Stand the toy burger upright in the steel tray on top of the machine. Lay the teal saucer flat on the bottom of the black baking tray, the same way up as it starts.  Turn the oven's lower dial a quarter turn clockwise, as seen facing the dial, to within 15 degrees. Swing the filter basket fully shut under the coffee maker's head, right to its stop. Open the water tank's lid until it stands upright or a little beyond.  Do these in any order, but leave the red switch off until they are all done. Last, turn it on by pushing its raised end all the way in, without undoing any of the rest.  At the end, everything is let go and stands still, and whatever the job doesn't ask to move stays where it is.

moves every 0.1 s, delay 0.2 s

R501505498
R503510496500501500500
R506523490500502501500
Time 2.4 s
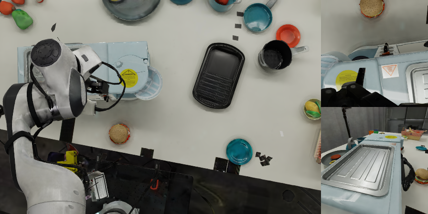C585 R447794286508599487401510509088e457696180

R510534485500504502500
R509530486500504502500
R510532484501504502500
R510533483501505503500
R512536481501505503500
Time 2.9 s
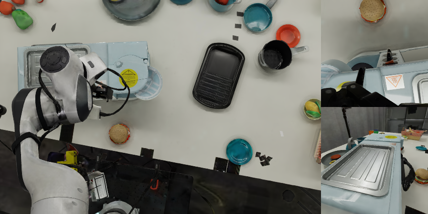C585 R449804283507599486401509511088e458696180

R514539478501506503500
R514541477501505503500
R514540478501505503500
R514540478501505503500
R514541479501505503500
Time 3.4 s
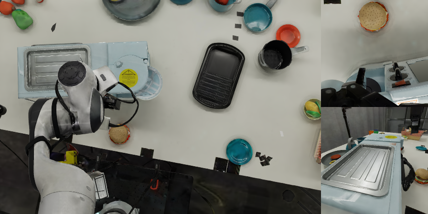C585 R453819276504599485402506517088e458696180

R514541480501505503500
R514542480501504503500
R513542480501504503500
R513539481501504503500
R510529486500503503500
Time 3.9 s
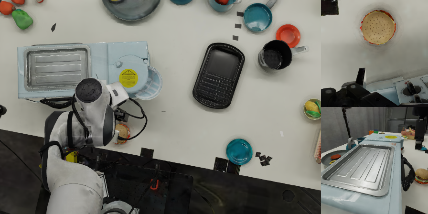C585 R458834268501599486403504523088e459696183

R509524489500502502500
R508520492501502502500
R508519493
R508517492
R507514493500501502500
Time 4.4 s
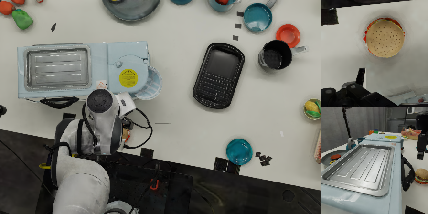C585 R460844264499599486404502527088e460696188

R506511495
R506510496
R506509496
R506509496500501502500
R506509496
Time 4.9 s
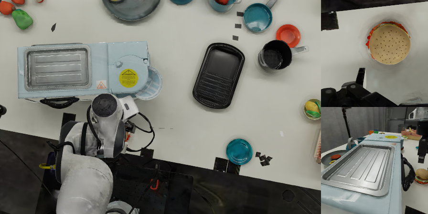C585 R461849262498599486404502528088e461697192

R505506497
R504504498
R503501499
R503500500
R503500500
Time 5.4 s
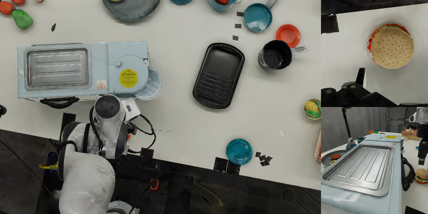C585 R462851261497599486404501528088e462697194

R503500500
R503500500
R503500500
R503500500
R503500499
R503500499
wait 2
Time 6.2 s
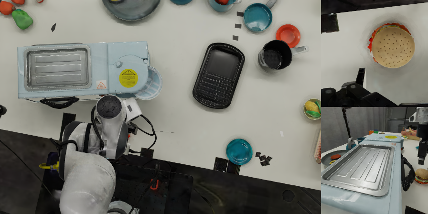C585 R463851261496599486404500528088e462697194

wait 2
R500503499
R500506498
R499514496
R499522494
R498530493
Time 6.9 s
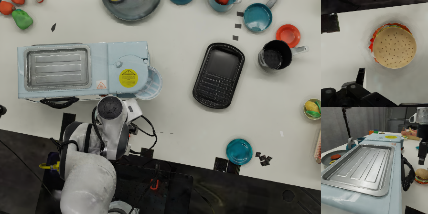C585 R463852260496599487404500528088e462698196

R497535492
R498528495
R498527496
R498524498
R498521499
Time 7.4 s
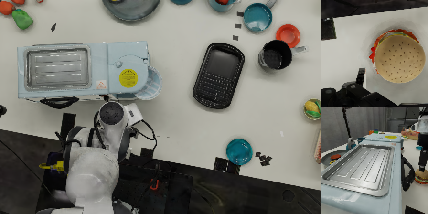C585 R463862257495599487404500529088e464700204

R498519500
R499517500
R499515501
R499513502
R499512503
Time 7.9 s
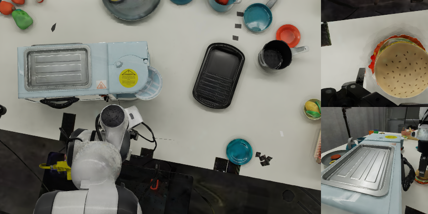C585 R462869256495599487404499529088e465703212

R499512503
R499511504
R499509504
R499508504
R499505504
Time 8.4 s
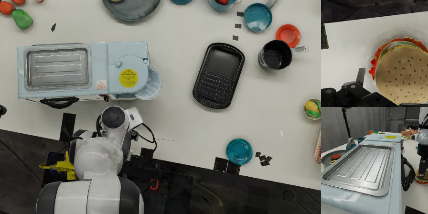C585 R462872255495599487404499529088e466705216

R499504504
R499502504
R498502504
R498502504
R498502504
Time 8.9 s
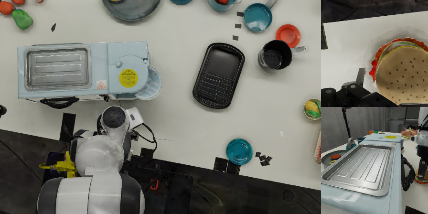C585 R462873255495599487404499529088e466706217

R498502503
R498501503
R498501503
R498501503
R498501502
R498501502
R498501502
R498501502
R498501502
R498501501
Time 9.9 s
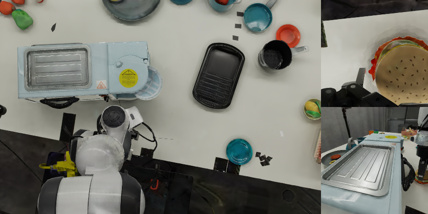C585 R462873256495599487404499528088e466706218

hold
hold
hold
hold
hold
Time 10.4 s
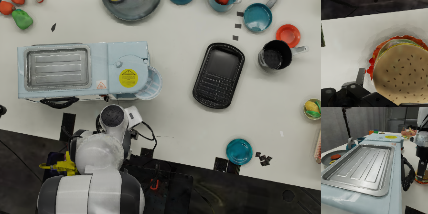C585 R462874256496599486404500528088e466706218

R500499500500500500460
R500499500500500500460
R500499500500500500460
R500499500500500500460
R500500499500500500460
R500500499500500500460
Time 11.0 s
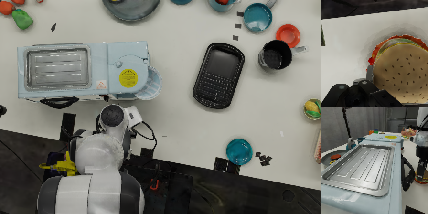C585 R462873257496599487404500528070e466706218

R500500499500500500460
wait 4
R500494499
R500488499
R500472499499500500490
R499455500498500501490
R496436504
R493423509
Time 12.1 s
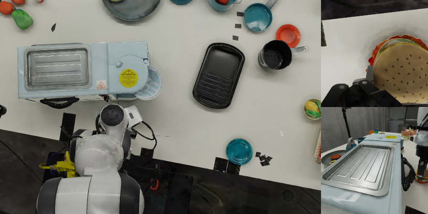C585 R462871256496599485404500528070e465704213

R489417514
R485417517502500500490
R481419519503500500490
R478423521
R475425522
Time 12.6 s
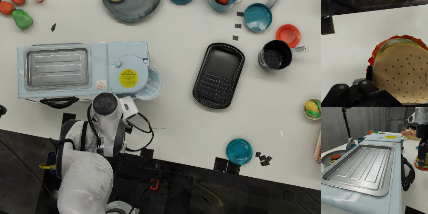C585 R459845263497599485404501528070e461697191

R474427523
R471434527
R467441531
R465456534
R464469535
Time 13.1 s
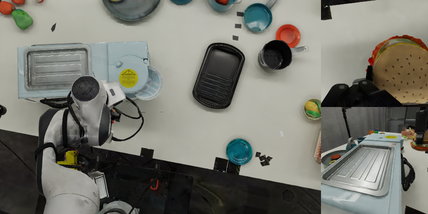C585 R451820273498599487404502528070e458696178

R465479534
R464488537498500503490
R464493539497500503490
R464495540497500502490
R464498542497499502490
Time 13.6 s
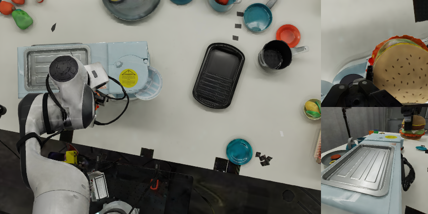C585 R440811285497599489404501529070e458696184

R464500543497499501490
R465501543
R474501532
R474504532
R472505533
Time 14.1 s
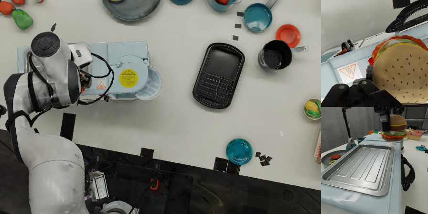C585 R429811299497599489404500529070e457698198

R472505532
R473511529
R477515525
R483513518
R488515512
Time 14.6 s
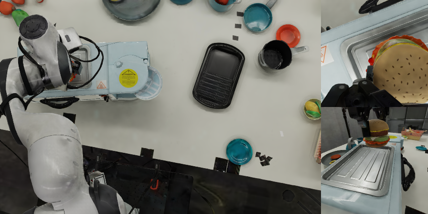C585 R421814309497599488404501529070e457702210

R491515508
R493514505
R493513505
R493511505
R493510504
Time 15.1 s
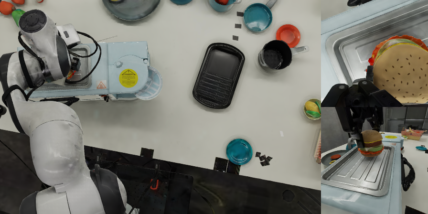C585 R420821311497599486404501529070e457705216

R494508504
R494508503
R494508502
R494507502
R495505502
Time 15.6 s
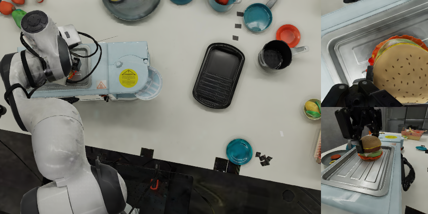C585 R420824312497599486404501529070e457706218

R495505501
R495505501
R495505501
R495505501
R495505501
R496505500
R496505500
R497504499
R498504498
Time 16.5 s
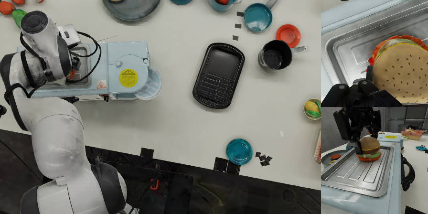C585 R419824312496599487404500529070e457707219

R498504498
R498504498
R498504498500500501518
R498504498500500501518
R499504498500500501518
R499504498499500500517
R500501498499500500510
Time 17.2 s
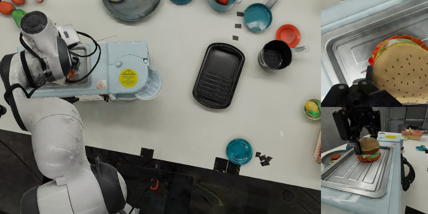C585 R418825312496599487404500529078e457707219

R500497500
R501494501
R501493502
R501493502
R501493502
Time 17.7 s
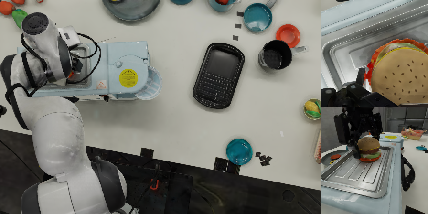C585 R418827312496599486404500528088e457707220

R501493502
R501493502
R501488502
R501484502
R503473502
R504463501
R514457501500499502500
R524455501500497505500
R537464500500495509460
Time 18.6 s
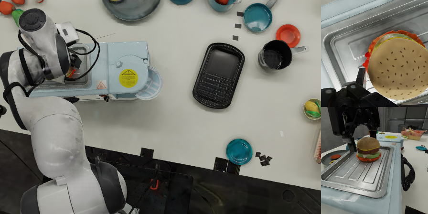C585 R418820315496599488404500529088e457706218

R545474498499494512460
R546484497499494513460
R546491495500493513460
R545494493500492513460
R544494492501492514460
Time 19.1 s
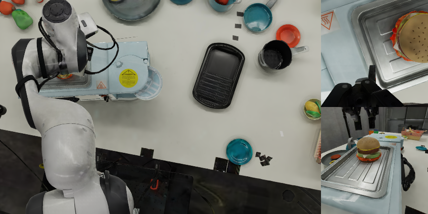C585 R434811318486599490404489524056e461704214

R532494491500493511460
R532493492501494511462
R533492493501493512472
R539492494501492514481
R532492495501494512491
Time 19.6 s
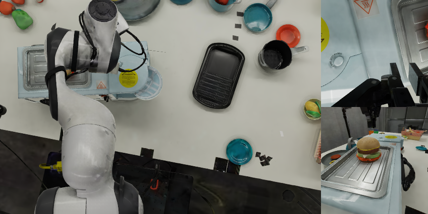C585 R449811319476596490404478517009e466704213

R533492498501494512500
R533492501502493513500
R537493503502492515500
R530494504501494513500
R532495506501494514500
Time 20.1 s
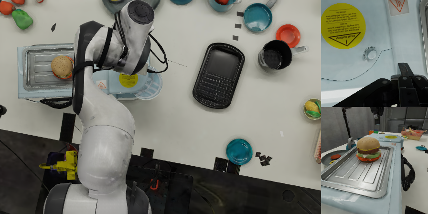C585 R464809318466593489406467511000e471704214

R533495507502493514500
R538494508503492516500
R530495508502494513500
R532499508503493515500
R533503509503492516500
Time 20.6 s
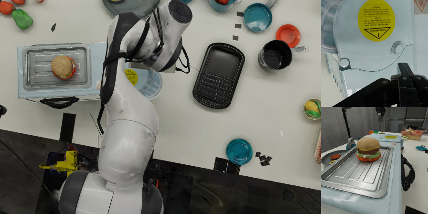C585 R479809318455589488411455505000e478708218

R533504509503492517500
R533514510504491519500
R531523511504491520500
R525525512504491519500
R519532512505491519500
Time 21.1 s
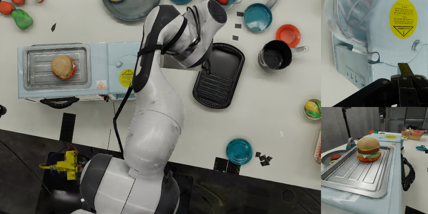C585 R491813319443581485419442497000e487716226

R513535512505491520500
R509531511505492518500
R502528510505494516500
R497523509505495513500
R494514508504496511500
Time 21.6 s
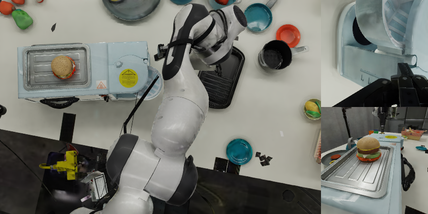C585 R498828320431570481431429489000e497729234

R489506506504497508500
R487501505504498506500
R486498504503499505500
R488497503503500504500
R488497502503500504500
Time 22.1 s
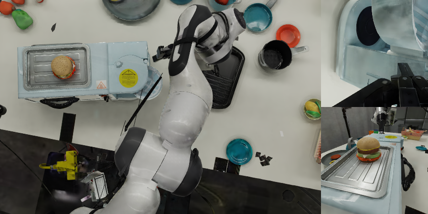C585 R495834321428566479435425486000e500736237

R488498502503500504500
R487498501503500503500
R488498502503501503500
R488498502503501502500
R488497501503501503500
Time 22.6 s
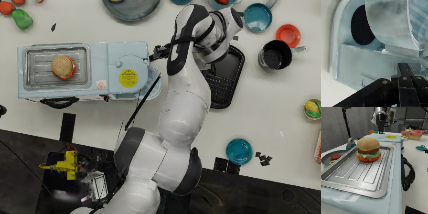C585 R492834321427565479436424486000e500736238

R488496501503500503500
R488496500503500503500
R488496500503500503500
R488496500503500503500
R488495500503500503500
R488495500503500503500
R488495500503500503500
R488495500503500503500
R488495500503500503500
R489495499502500503500
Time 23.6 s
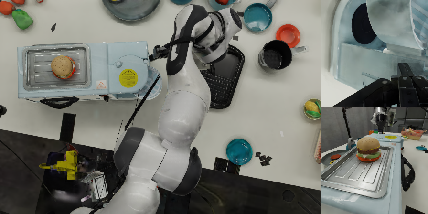C585 R492835321427566480436424485000e500736238

R490492499502500503500
R490489499502500503500
R490485500502500503500
R490480501502500503500
R490476501502500503500
R490473501501500503500
R490472501501500503500
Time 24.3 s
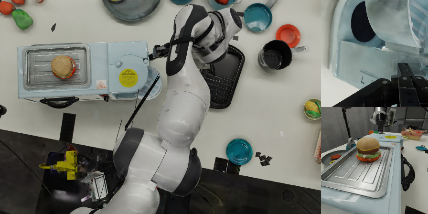C585 R492833322427566481436425485000e499735237

R490472502500500503500
R490472504499500503500
R490473506499500503500
R489474510499500504500
R489475512498500504500
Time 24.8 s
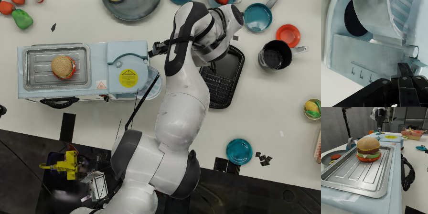C585 R492826324428567482435426483000e499733236

R489477515498499504500
R489480517498499504500
R489486516498499504500
R491491515498499504500
R491494513498499505500
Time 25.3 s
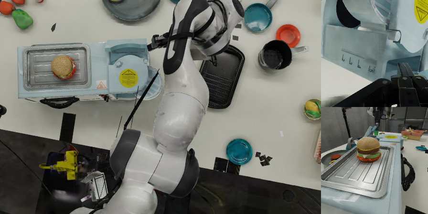C585 R491820329428567483435426483000e498734237

R491494513498499504500
R492495513499499504500
R492496511499499504500
R492496511499499504500
R492497510498499504500
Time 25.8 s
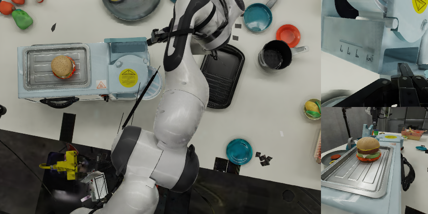C585 R491819332428567482435426483000e498737239

R492497509498499503500
R492497506498499503500
R492497504498499503500
R492497502498499503500
R492497502498499503500
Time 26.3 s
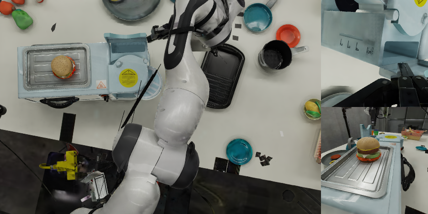C585 R491819334427566482436425483000e499739241

R492497502498499503500
R492497502498499503500
R492497501499499503500
R492497501499499503500
R492497501499499503500
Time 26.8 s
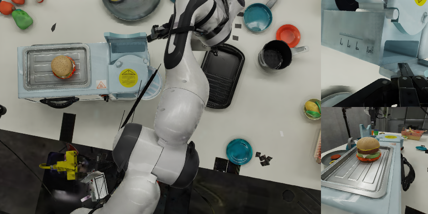C585 R491819335427566482436425484000e499741241

R496497501499499503500
R500497501499499503500
R512497500499499503500
R523497499499499503500
R536501493499498502500
R546506486500496501500
R542508486500496500500
R539511481501494499526
R537513476502493499526
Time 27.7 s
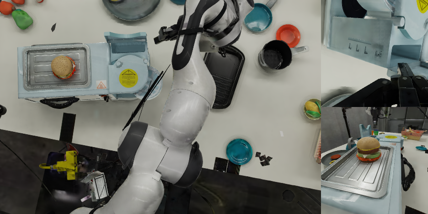C585 R500819332427565480437424484000e502744241

R537515470502491498524
R528510477502493499514
R528510474502493499505
R529512470502492499500
R533515464501491499500
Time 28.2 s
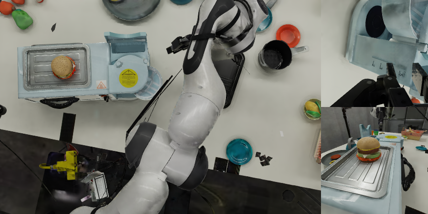C585 R511824325430568477436426478026e506747240

R527511469501493499500
R527510468501493499500
R529510466502492499500
R532512463502491498500
R526507469502493499500
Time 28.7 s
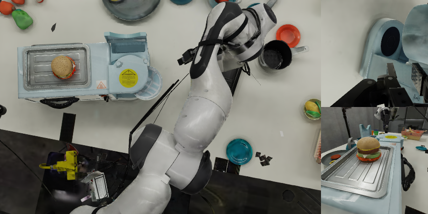C585 R521830315434570473436428472025e509747238

R527507469502493499500
R529508467502493498500
R532510463502492497500
R526508470502493498500
R526508470503493498500
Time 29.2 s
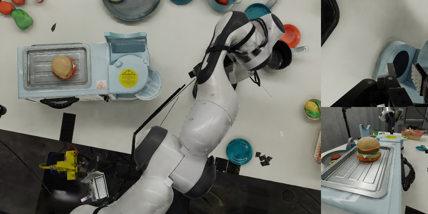C585 R532835305438571469437430467025e511746236

R528509469503493498500
R532511465503492497500
R526508470502493498500
R527508469503493498500
R528509468503493498500
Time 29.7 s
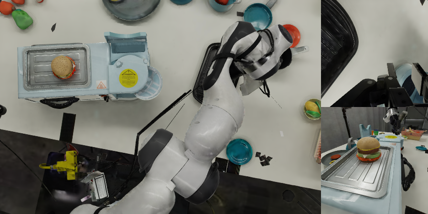C585 R542840295442574465438432461025e513746233

R532511465503492497500
R525507471502494498500
R526507470503493498500
R527508469503492498500
R531510465503491497500
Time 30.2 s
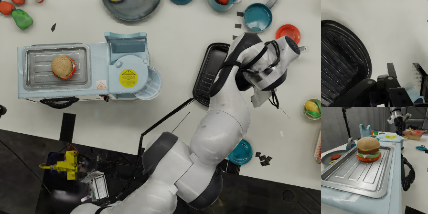C585 R551845286446576463439435455025e516745231

R524507471502493498500
R525508470502494499500
R527509468503493498500
R532511465503492498500
R525508471503493499500
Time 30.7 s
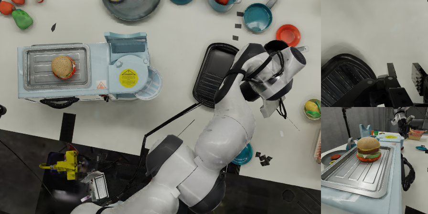C585 R561850276452578460440438449025e518745229

R526508470502493499500
R528509470502493498500
R530511468503492498500
R525510473503493498500
R522509474502494499500
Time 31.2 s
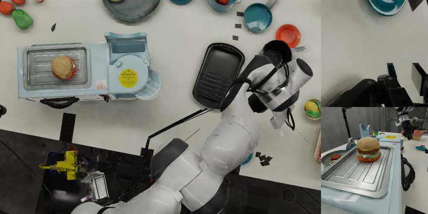C585 R571855266457580458442440444025e520745226

R520508477502494499500
R519507479502494499500
R517506482502495499500
R515505484501496500500
R512504486501496500500
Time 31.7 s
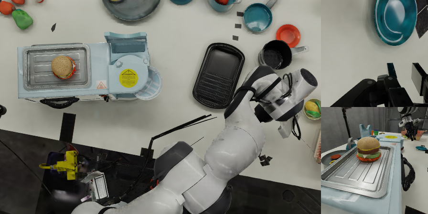C585 R578858259461582458444443440025e522745224

R510504490501497500500
R509504491501497500500
R509505490501497500500
R511505489501497500500
R511506488501497500500
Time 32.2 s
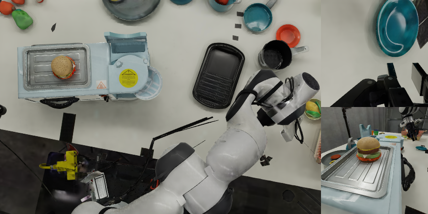C585 R581859256463582457445443439025e522745223

R510505490501497500500
R508504492
R506503494
R505503495
R505502495
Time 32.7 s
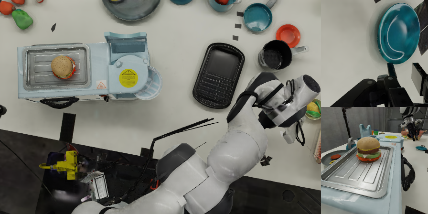C585 R582860254464583457446444438025e523745223

R504502496
R503502497
R502501498
R502501499
R502500499
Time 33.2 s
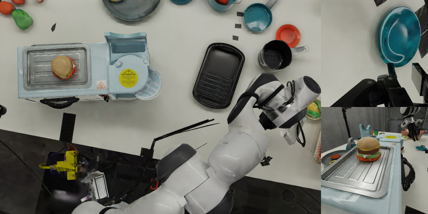C585 R583860253464583457447444437025e523745222

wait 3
R503504498
R504508498
R507517496
R509525494
R509529493
R508530494
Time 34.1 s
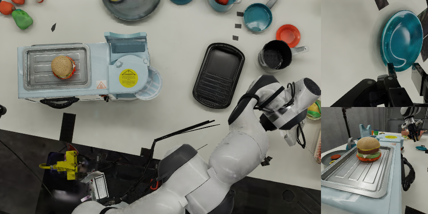C585 R584863252464583457447444436025e524747222

R505526496
R502522497
R500516498
R499512498
R498509497
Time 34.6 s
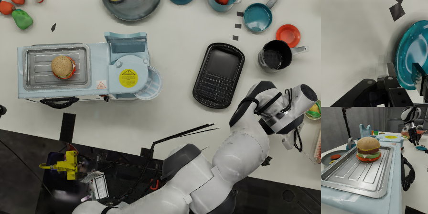C585 R585874249464583457447444436025e526752222

R496507495
R494505493
R493505491
R492505491
R491506489
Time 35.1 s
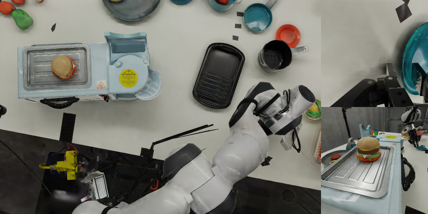C585 R585875249464583457447444436025e526752222

R489507488
R489508488
R489508488
R489508489
R490508490
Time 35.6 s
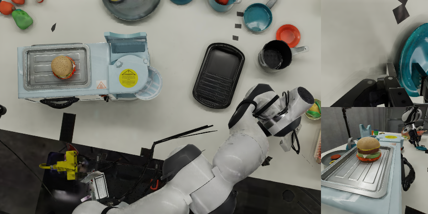C585 R584875247465583457447445436025e526751222

R491508491
R491508492
R492508493
R492508493
R492508493
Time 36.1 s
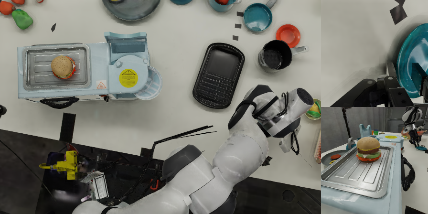C585 R584875247465583457447445436025e526750221

R492508493
R491509492500501501493
R491510491500501501493
R491509491500501501489
R490507492499501501494
R490507492
R491505494
R492505494
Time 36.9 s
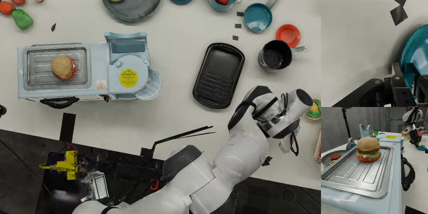C585 R584876246465583457447445436013e526750221

R492505494
R492505494
R492505494
R492505494
R492505494
R492505494499501501487
R492505494499501501487
R492505494500501501489
R492505494500501501490
R492505494500501501490
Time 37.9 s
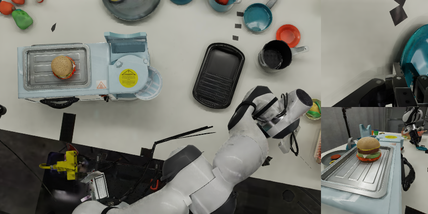C585 R583876246465583457447444436010e526749221

R492505495
R493505495
R493505495
R493505495
R493499496
R493493496
R493479496
R493465496
R492445501500502501490
R490429505500504501491
R487425517500508501493
R482428527500513501500
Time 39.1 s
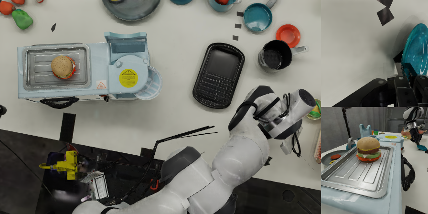C585 R584866246465583457446445436004e524744220

R477445538500517501500
R477460544500520501500
R480474543499519501496
R481485545499520501496
R482492548499521501496
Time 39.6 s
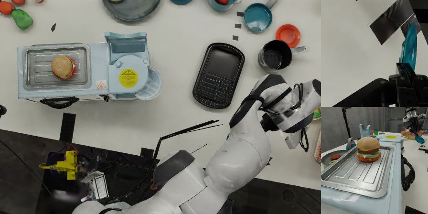C585 R580847257459584465436446445004e521737219

R484496548499520501496
R485500550499520502496
R485501552499521502496
R486501549499520502496
R486502550498521502496
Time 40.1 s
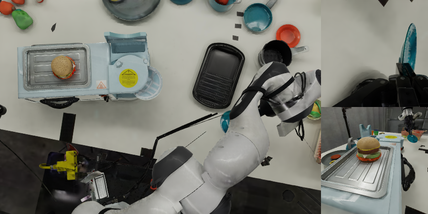C585 R575845273453585476425447460004e520740222

R485502552498521502496
R486502550499520502496
R486505551499520502496
R486507551499520501496
R488509549499520501496
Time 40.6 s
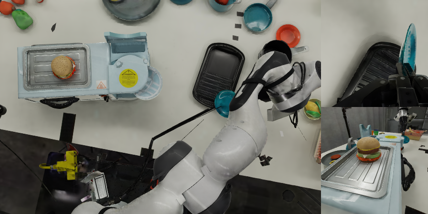C585 R570847289448585487418447479004e521746225

R491507538500515501496
R492506534500513501496
R494505531500512501496
R493504530500511501496
R493504528500510501496
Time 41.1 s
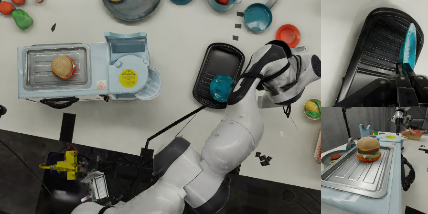C585 R568850301447585496415447493004e521750228

R493503525499509501497
R494503522499508501496
R494502520500508501496
R494502520500507501497
R494502519500507501497
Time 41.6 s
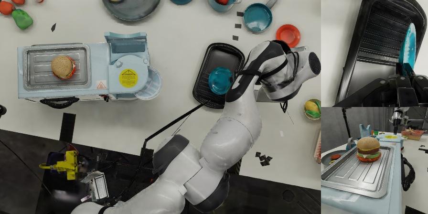C585 R566852306447585500415447500004e521752229

R494501518500507501497
R494500516500505501497
R495499513500504501497
R495499511499504501497
R495499510499504501497
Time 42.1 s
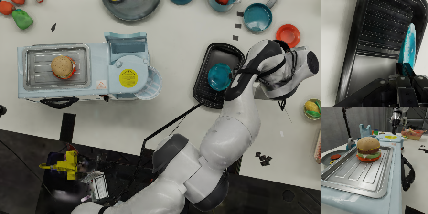C585 R566853309448585502415448503004e521753230

R495499510500503501497
R495499510500503501497
R495499509500503501497
R495499509500503502497
R495499509500503502497
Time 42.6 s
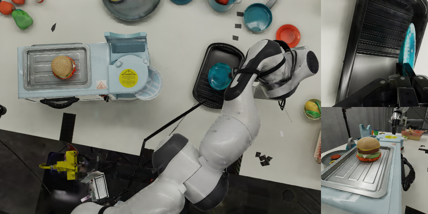C585 R566853310448585503415448504004e521753230

R495499509500503502497
R495498508500503502497
R495498508
R496498507
R496499506
R496499506
R496499506
R496499506
R496499506
R497499505
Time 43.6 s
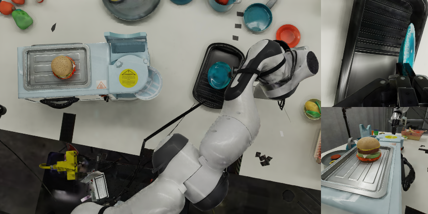C585 R565853310447585504415447505004e521753230

R498499503
hold
hold
R500499498
R499499498
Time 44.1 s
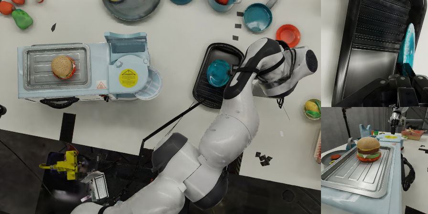C585 R565853312447585504415447506003e521754230

R499499498
R500499498
R500499498
R501502500
R502505501499499500497
R503513503
R504520505
R503525504
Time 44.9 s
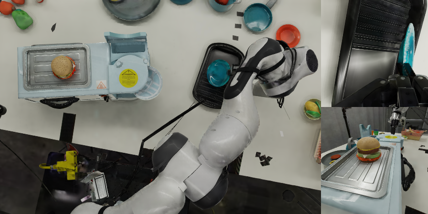C585 R565854312447584504416447506003e521756231

R503525503
R503519501
R504515501
R505511501
R505509500
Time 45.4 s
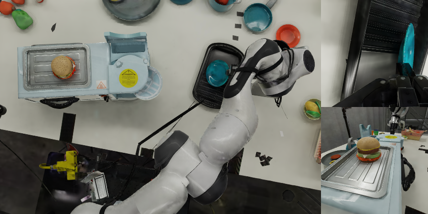C585 R565862313446584504416446506003e522763232

R504509500
R504510499
R503509499
R503509499
R504510498
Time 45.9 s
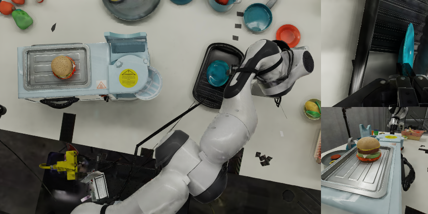C585 R566864314446584504416446506003e522766232

R503510498
R503509498
R503509498
R503509498
R503509498
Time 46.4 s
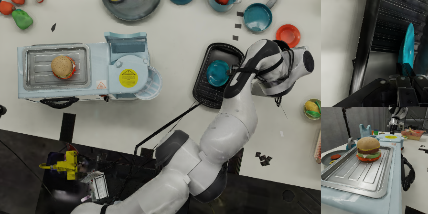C585 R566864314446584504416445506003e522767233

R503509498
R503509498
R503509498
R503509498
R503508498499499498522
R503508498499499498522
R504506497499499498521
R505503498499499498512
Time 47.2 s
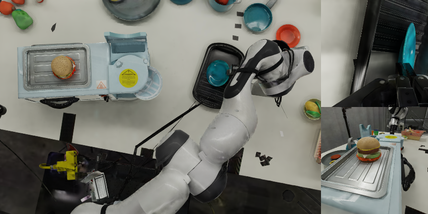C585 R566865314445584504417445506014e522768233

R508495498
R510489498
R512478497
R513469495
R504463492500501501500
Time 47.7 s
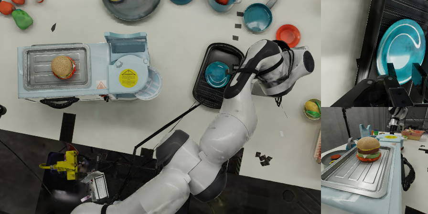C585 R567864315446584504416446506026e523769232

R495461489500502502500
R477465486501504505474
R461467484501506507474
R453472483502507508477
R446476480502508508487
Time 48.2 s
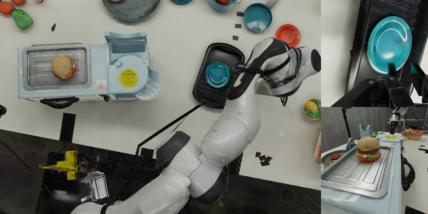C585 R567855315444583507417444507013e522761231

R442478477502508508500
R440479475502509508500
R452482477501507506500
R452482476502507505500
R451482477502507505500
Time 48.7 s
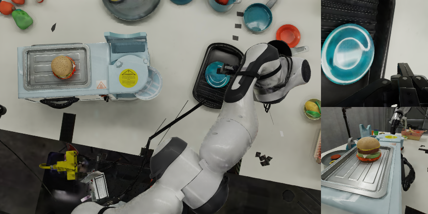C585 R551850312437576514425435513000e519744227

R447481477503508506500
R457484478503506504500
R456484477503506503500
R454483477504506504500
R448482477504507504500
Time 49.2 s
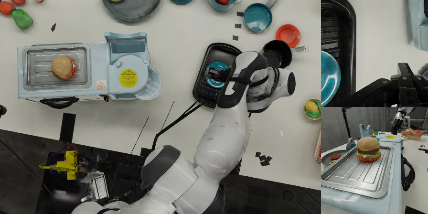C585 R537846309432570521432429519000e514732222

R458485478503505503500
R457485477503506502500
R455484477503506503500
R456485478503506503500
R455487477503505501500
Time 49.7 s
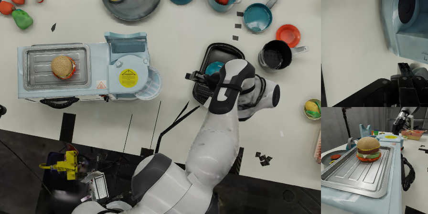C585 R522842307429564529440423522000e509723218

R456488478502505500500
R460491480502503499500
R464492481502502498500
R469494481503502500500
R471495481505503502500
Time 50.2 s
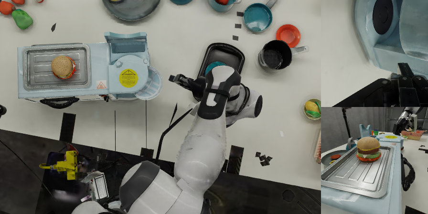C585 R508840305427559534445420523000e504717215

R472496479509504506500
R473496477512506509500
R472495475515507513500
R471494476516507516500
R470494479517507517500
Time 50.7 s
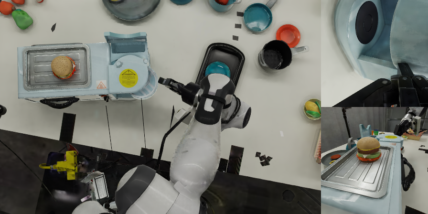C585 R499839302424548544455412518000e504716213

R470496482517506517500
R468497487515505514500
R468497490512505511500
R475496492508503507500
R477495495506502504500
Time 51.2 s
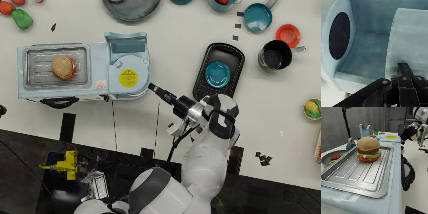C585 R490838298420522556476403504000e509719211

R479494496504501502500
R483494495503501501500
R484495495
R485497496
R485498496
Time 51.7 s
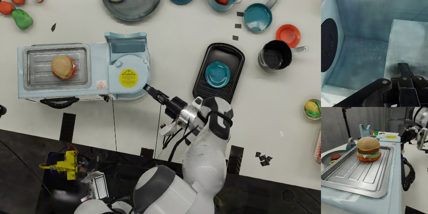C585 R484838300420516558480402500000e511721212

R483498497
R481498499
R480498499
R479498500
R478498501
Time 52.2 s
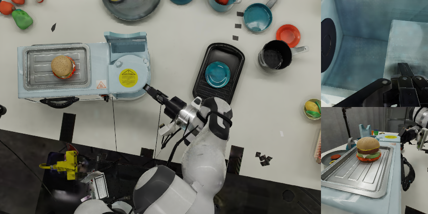C585 R484838300421516559481402500000e511721212

R478498500
R478498500
R478498500
R478498500
R478498500
R478498500
R478498500
R478498500
R480499496
R482499492501499497500
R486500481501499495500
R490500470500498494500
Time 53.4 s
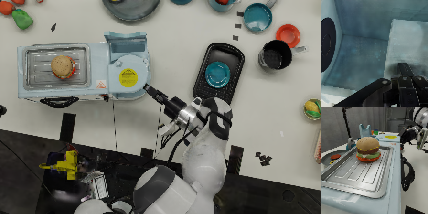C585 R484838300421515560480402500000e511721212

R488502458500498489500
R487504449499498485500
R479505447499498478536
R470506448498498474536
R464505455498498471534
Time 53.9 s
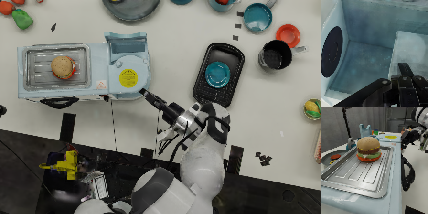C585 R482841292423521560472404498002e507717210

R460505461498498469524
R461505468498497467515
R465505472498497466506
R470504476498497466500
R474504477498497466500
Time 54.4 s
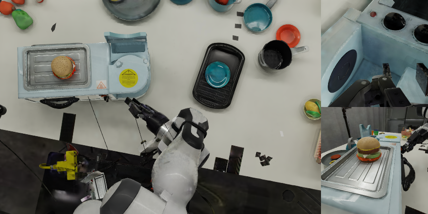C585 R471844286432544559444417497036e491707206

R478504477498497466500
R480505477498497466500
R484505477498498467500
R488505477498498470500
R493505478499498474500
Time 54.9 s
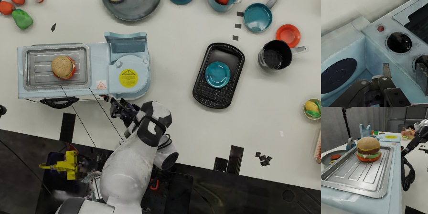C585 R459846286451565558419442497036e472700203

R495503479499497482500
R491505479499495486500
R488506480498495487500
R485507481498495486500
R483506483498495486500
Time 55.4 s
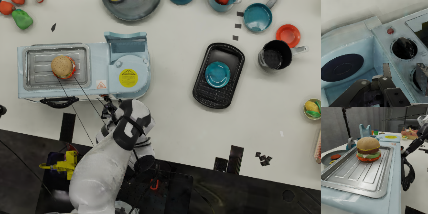C585 R459847285468574559408461499035e464698200

R483504486499494487500
R487503489499495488500
R497503489498497490500
R504504489498498492500
R508505487497498493500
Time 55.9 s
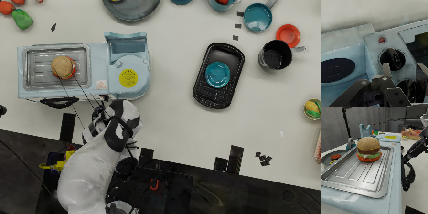C585 R452847284473577558405470496035e462698200

R509506485497498494500
R509506485497498494500
R509506484497498494500
R509505484497498494500
R509505485497499494500
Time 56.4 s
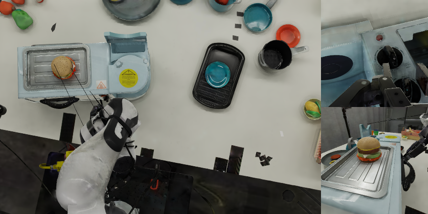C585 R452847284474577558404471496035e462699200

R510505485497499494500
R509505485497499494500
R509505484497498494500
R509505484497498494500
R509505484497498494500
R509505484497498494500
R509505484497498494500
R507504486498499496500
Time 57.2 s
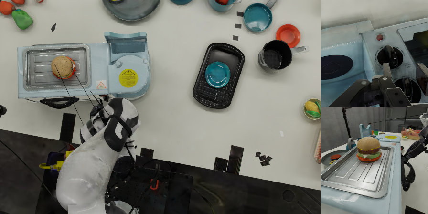C585 R453848284475578558404472496035e462699200

R504503489
R503501493
R503500495
R502499496
R502499497
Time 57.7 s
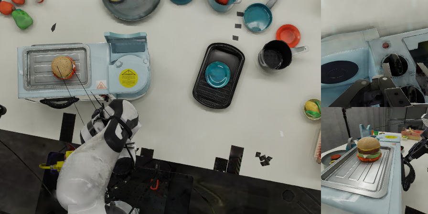C585 R454849281476579556403475495035e462699200

R502501498
R501503499
R499508502
R498513506
R499512506
R500514508
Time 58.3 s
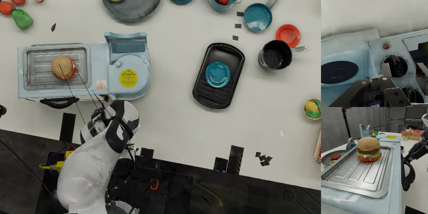C585 R453850281477579557403476495035e463699202

R501513508
R501512508
R500512508
R499511507
R499511507
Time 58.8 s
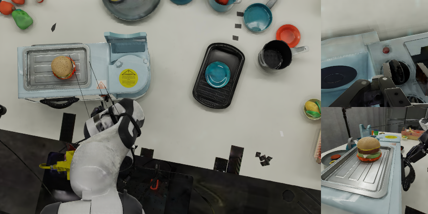C585 R452854284477579557403475495035e468701208

R500509506e501506513
R500508506e497505511
R500505504
R499502503
R501501503
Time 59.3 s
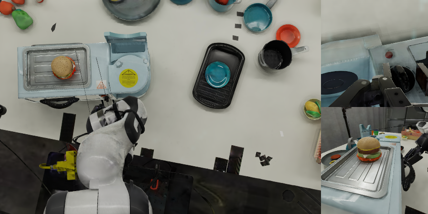C585 R452857285477580556403476495035e470703212

R502500502
R502500502
R502500502
R501500502
R501500502
hold
hold
R502501501
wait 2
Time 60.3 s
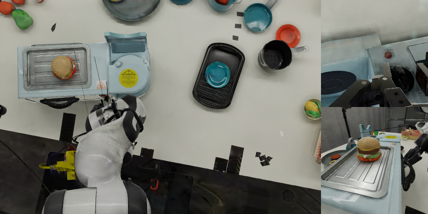C585 R452857286477580556403476494035e469703212

hold
hold
hold
R499499501500500500464
R499499501500499500464
R499499501500499500467
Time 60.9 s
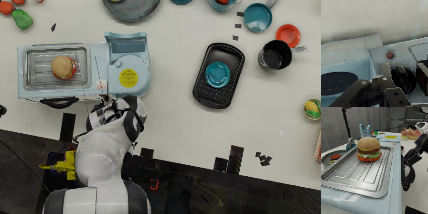C585 R452857286477580556403476495033e469704213

R500500500500499500477
R500500500500500500486
R500500500500500500487
R500500500500500500487
hold
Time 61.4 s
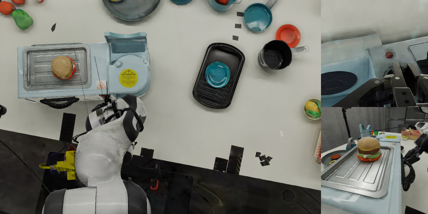C585 R452857286477580556403476495013e469704213

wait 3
R500500500500500503490
R500500500500500506490
R499500500499500513490
R499499500499500519490
R499499500498500524490
R498499500498500527490
R498499500498501528490
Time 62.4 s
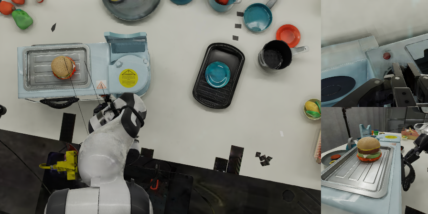C585 R451857286466577554408462495013e472704213

R498499500498501528490
R498498500498501529490
R498498500497501529490
R498498500497502529490e540520512
R498498500497502529490
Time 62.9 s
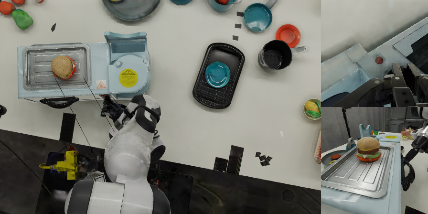C585 R451857286442562552426433497013e483707214

R498498500497502529490
R498498500496501530490
R498498500496501530490
R498498500497501530490
R498497500497502530490
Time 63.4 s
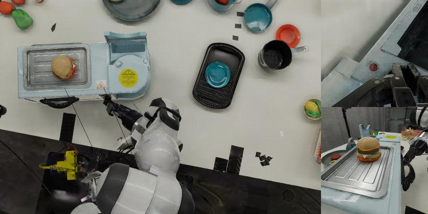C585 R451856286425542551452412501013e496716219

R498497500497502530490
R498497500497501530490
R498497500497501530490
R498497500498501525490
R498497500499501520490
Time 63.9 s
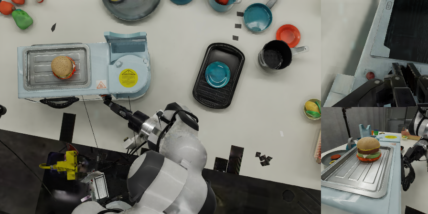C585 R451856286416517552484401506013e510728222

R498497500499500513490
R498497500499499508490
R498498500499499505490
R498498500499498503490
R498498500499498503490
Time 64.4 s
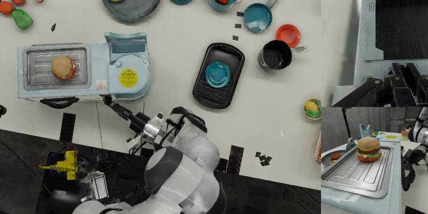C585 R451856286416504554499400506013e517736223

R498498500499498503490
R498498500499499503490
R498498500
R498498500499499502517
R498498500499499502517
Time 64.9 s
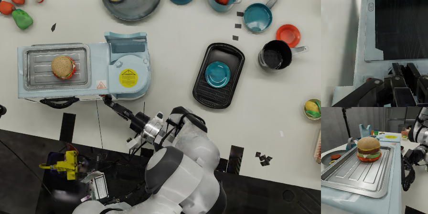C585 R451856286416504554499400507013e517737223

R498498500499499502517
R498498500500499502509
R499497500
R499497500
R499496500
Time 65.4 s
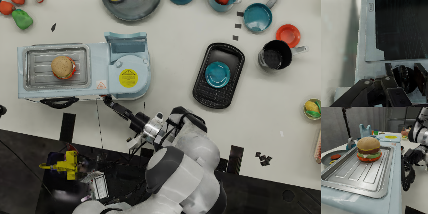C585 R450856286416504554500400508030e518737223

R499496499
R499495499
R499495499
R499495499
R500495497
R501495494
R505494489
R509493483
R511487478501500500500
R512481475502502499500
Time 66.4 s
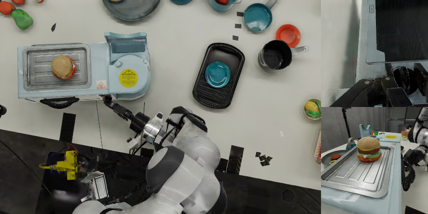C585 R451856285415504552500400508030e518737222

R507469478503504497470
R503459481505505494470
R497449485506506491472
R493444490507507489482
R491445494506507489491
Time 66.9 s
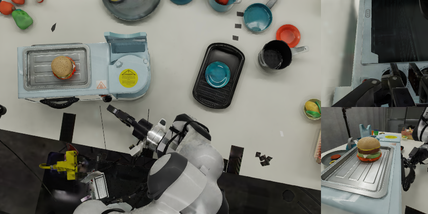C585 R453851280417504556499400506008e516731217

R490449495505506489500
R493459498504505491500
R495468500504504492500
R497477500503503495500
R498484501502503497500
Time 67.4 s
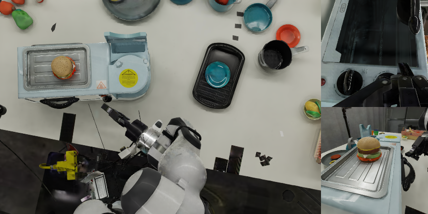C585 R450837281421509561489401501000e504716212

R499489499502502498500
R500491499
R500492498
R500492498
R500492498
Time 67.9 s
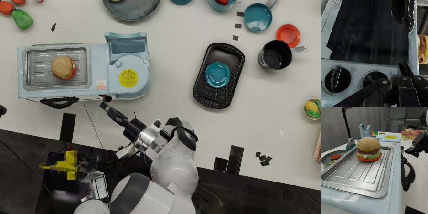C585 R450834282422510561487401500000e500712210

R500492498
R500493498
R500494498
R500496498
R500497499
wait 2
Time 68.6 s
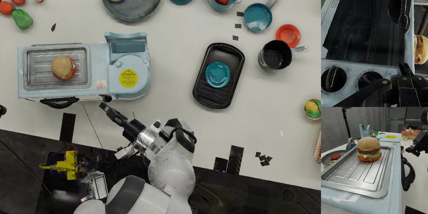C585 R450833281422511562486401500000e498710209

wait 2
R501500502
R501500504
R501501507
R501501509
R501502510
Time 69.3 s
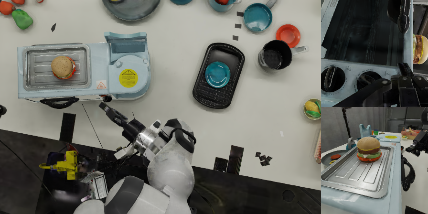C585 R449833282423510562486401499000e498710209

R501502511
R501503513
R500504512
R499505512
R498506513
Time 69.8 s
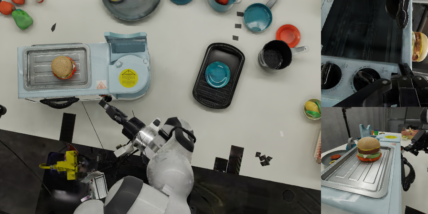C585 R450831284423510563486401498000e497710209

R498507514
R497508514
R497509515
R496510517
R496510519
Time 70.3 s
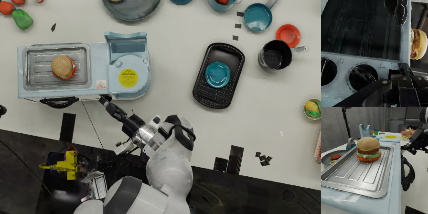C585 R449831286423509563486401497000e497710209

R500500500500500500500
R500500500
hold
hold
R501500496
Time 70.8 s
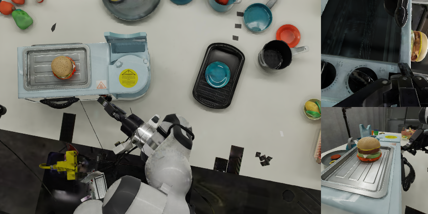C585 R448831286423509563486401497000e497710209

R502500493
R503499484500500499500
R504498478500499497500
R505493476499497492500
R505487477498494488500
R505480484497491482540
R505476490496489477540
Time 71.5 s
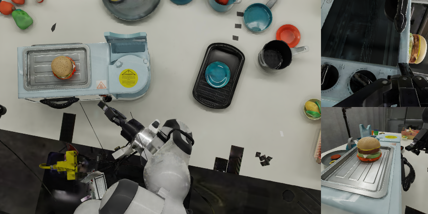C585 R449830281423512563482402497000e491706205

R504475496493488474540
R502476498492488471540
R499478502491488470540
R497480504491489469540
R495482507490490470540
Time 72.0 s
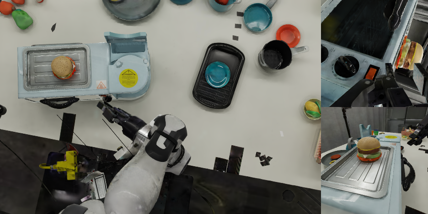C585 R451821281423534554457410495038e467698194

R495483511491491470540
R495483515491492470532
R496482519492492471523
R496482520492493473514
R496483520493494475505
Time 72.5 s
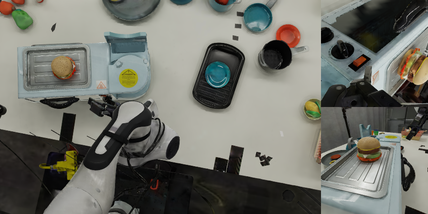C585 R449816284435564540428430496083e442698181

R497486517495495481500
R498488515496496486500
R500492511498498491500
R501494510499499495500
R500496509499500497500
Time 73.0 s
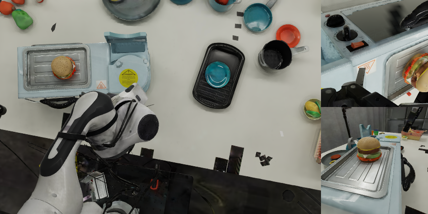C585 R448812288449580532415448495088e432701175

R500496508
R499496508
R499496508
R499496508
R499496508
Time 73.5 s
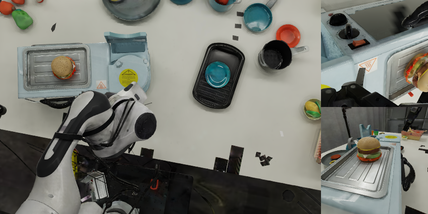C585 R448812288450580532414449495088e432702174

R498496508
R498498506
R498500504
R499501502
R500502501
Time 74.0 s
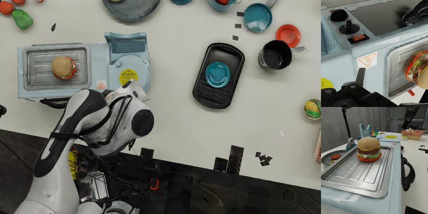C585 R448810289452582532413451495088e432701174

R500502501
hold
hold
hold
hold
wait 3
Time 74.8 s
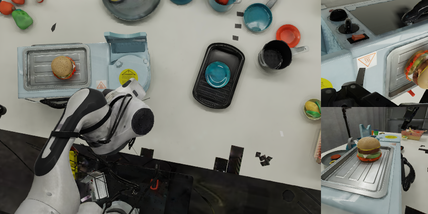C585 R448811290451582531413450495088e433701175

hold
hold
hold
hold
hold
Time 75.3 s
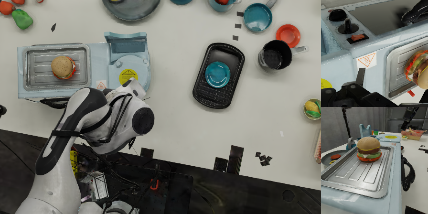C585 R448811290451582531414450496088e433701175

hold
hold
hold
hold
hold
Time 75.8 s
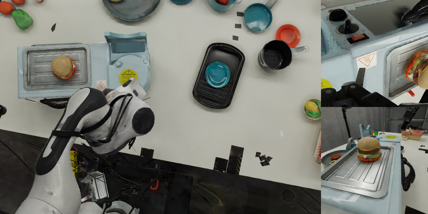C585 R448811290451581531414450496088e433701175

hold
hold
hold
hold
hold
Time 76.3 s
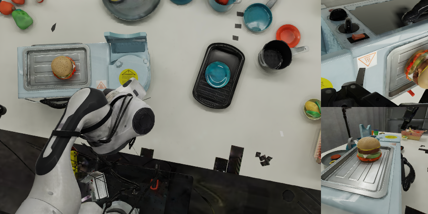C585 R448811290451581531414450495088e433701175

done
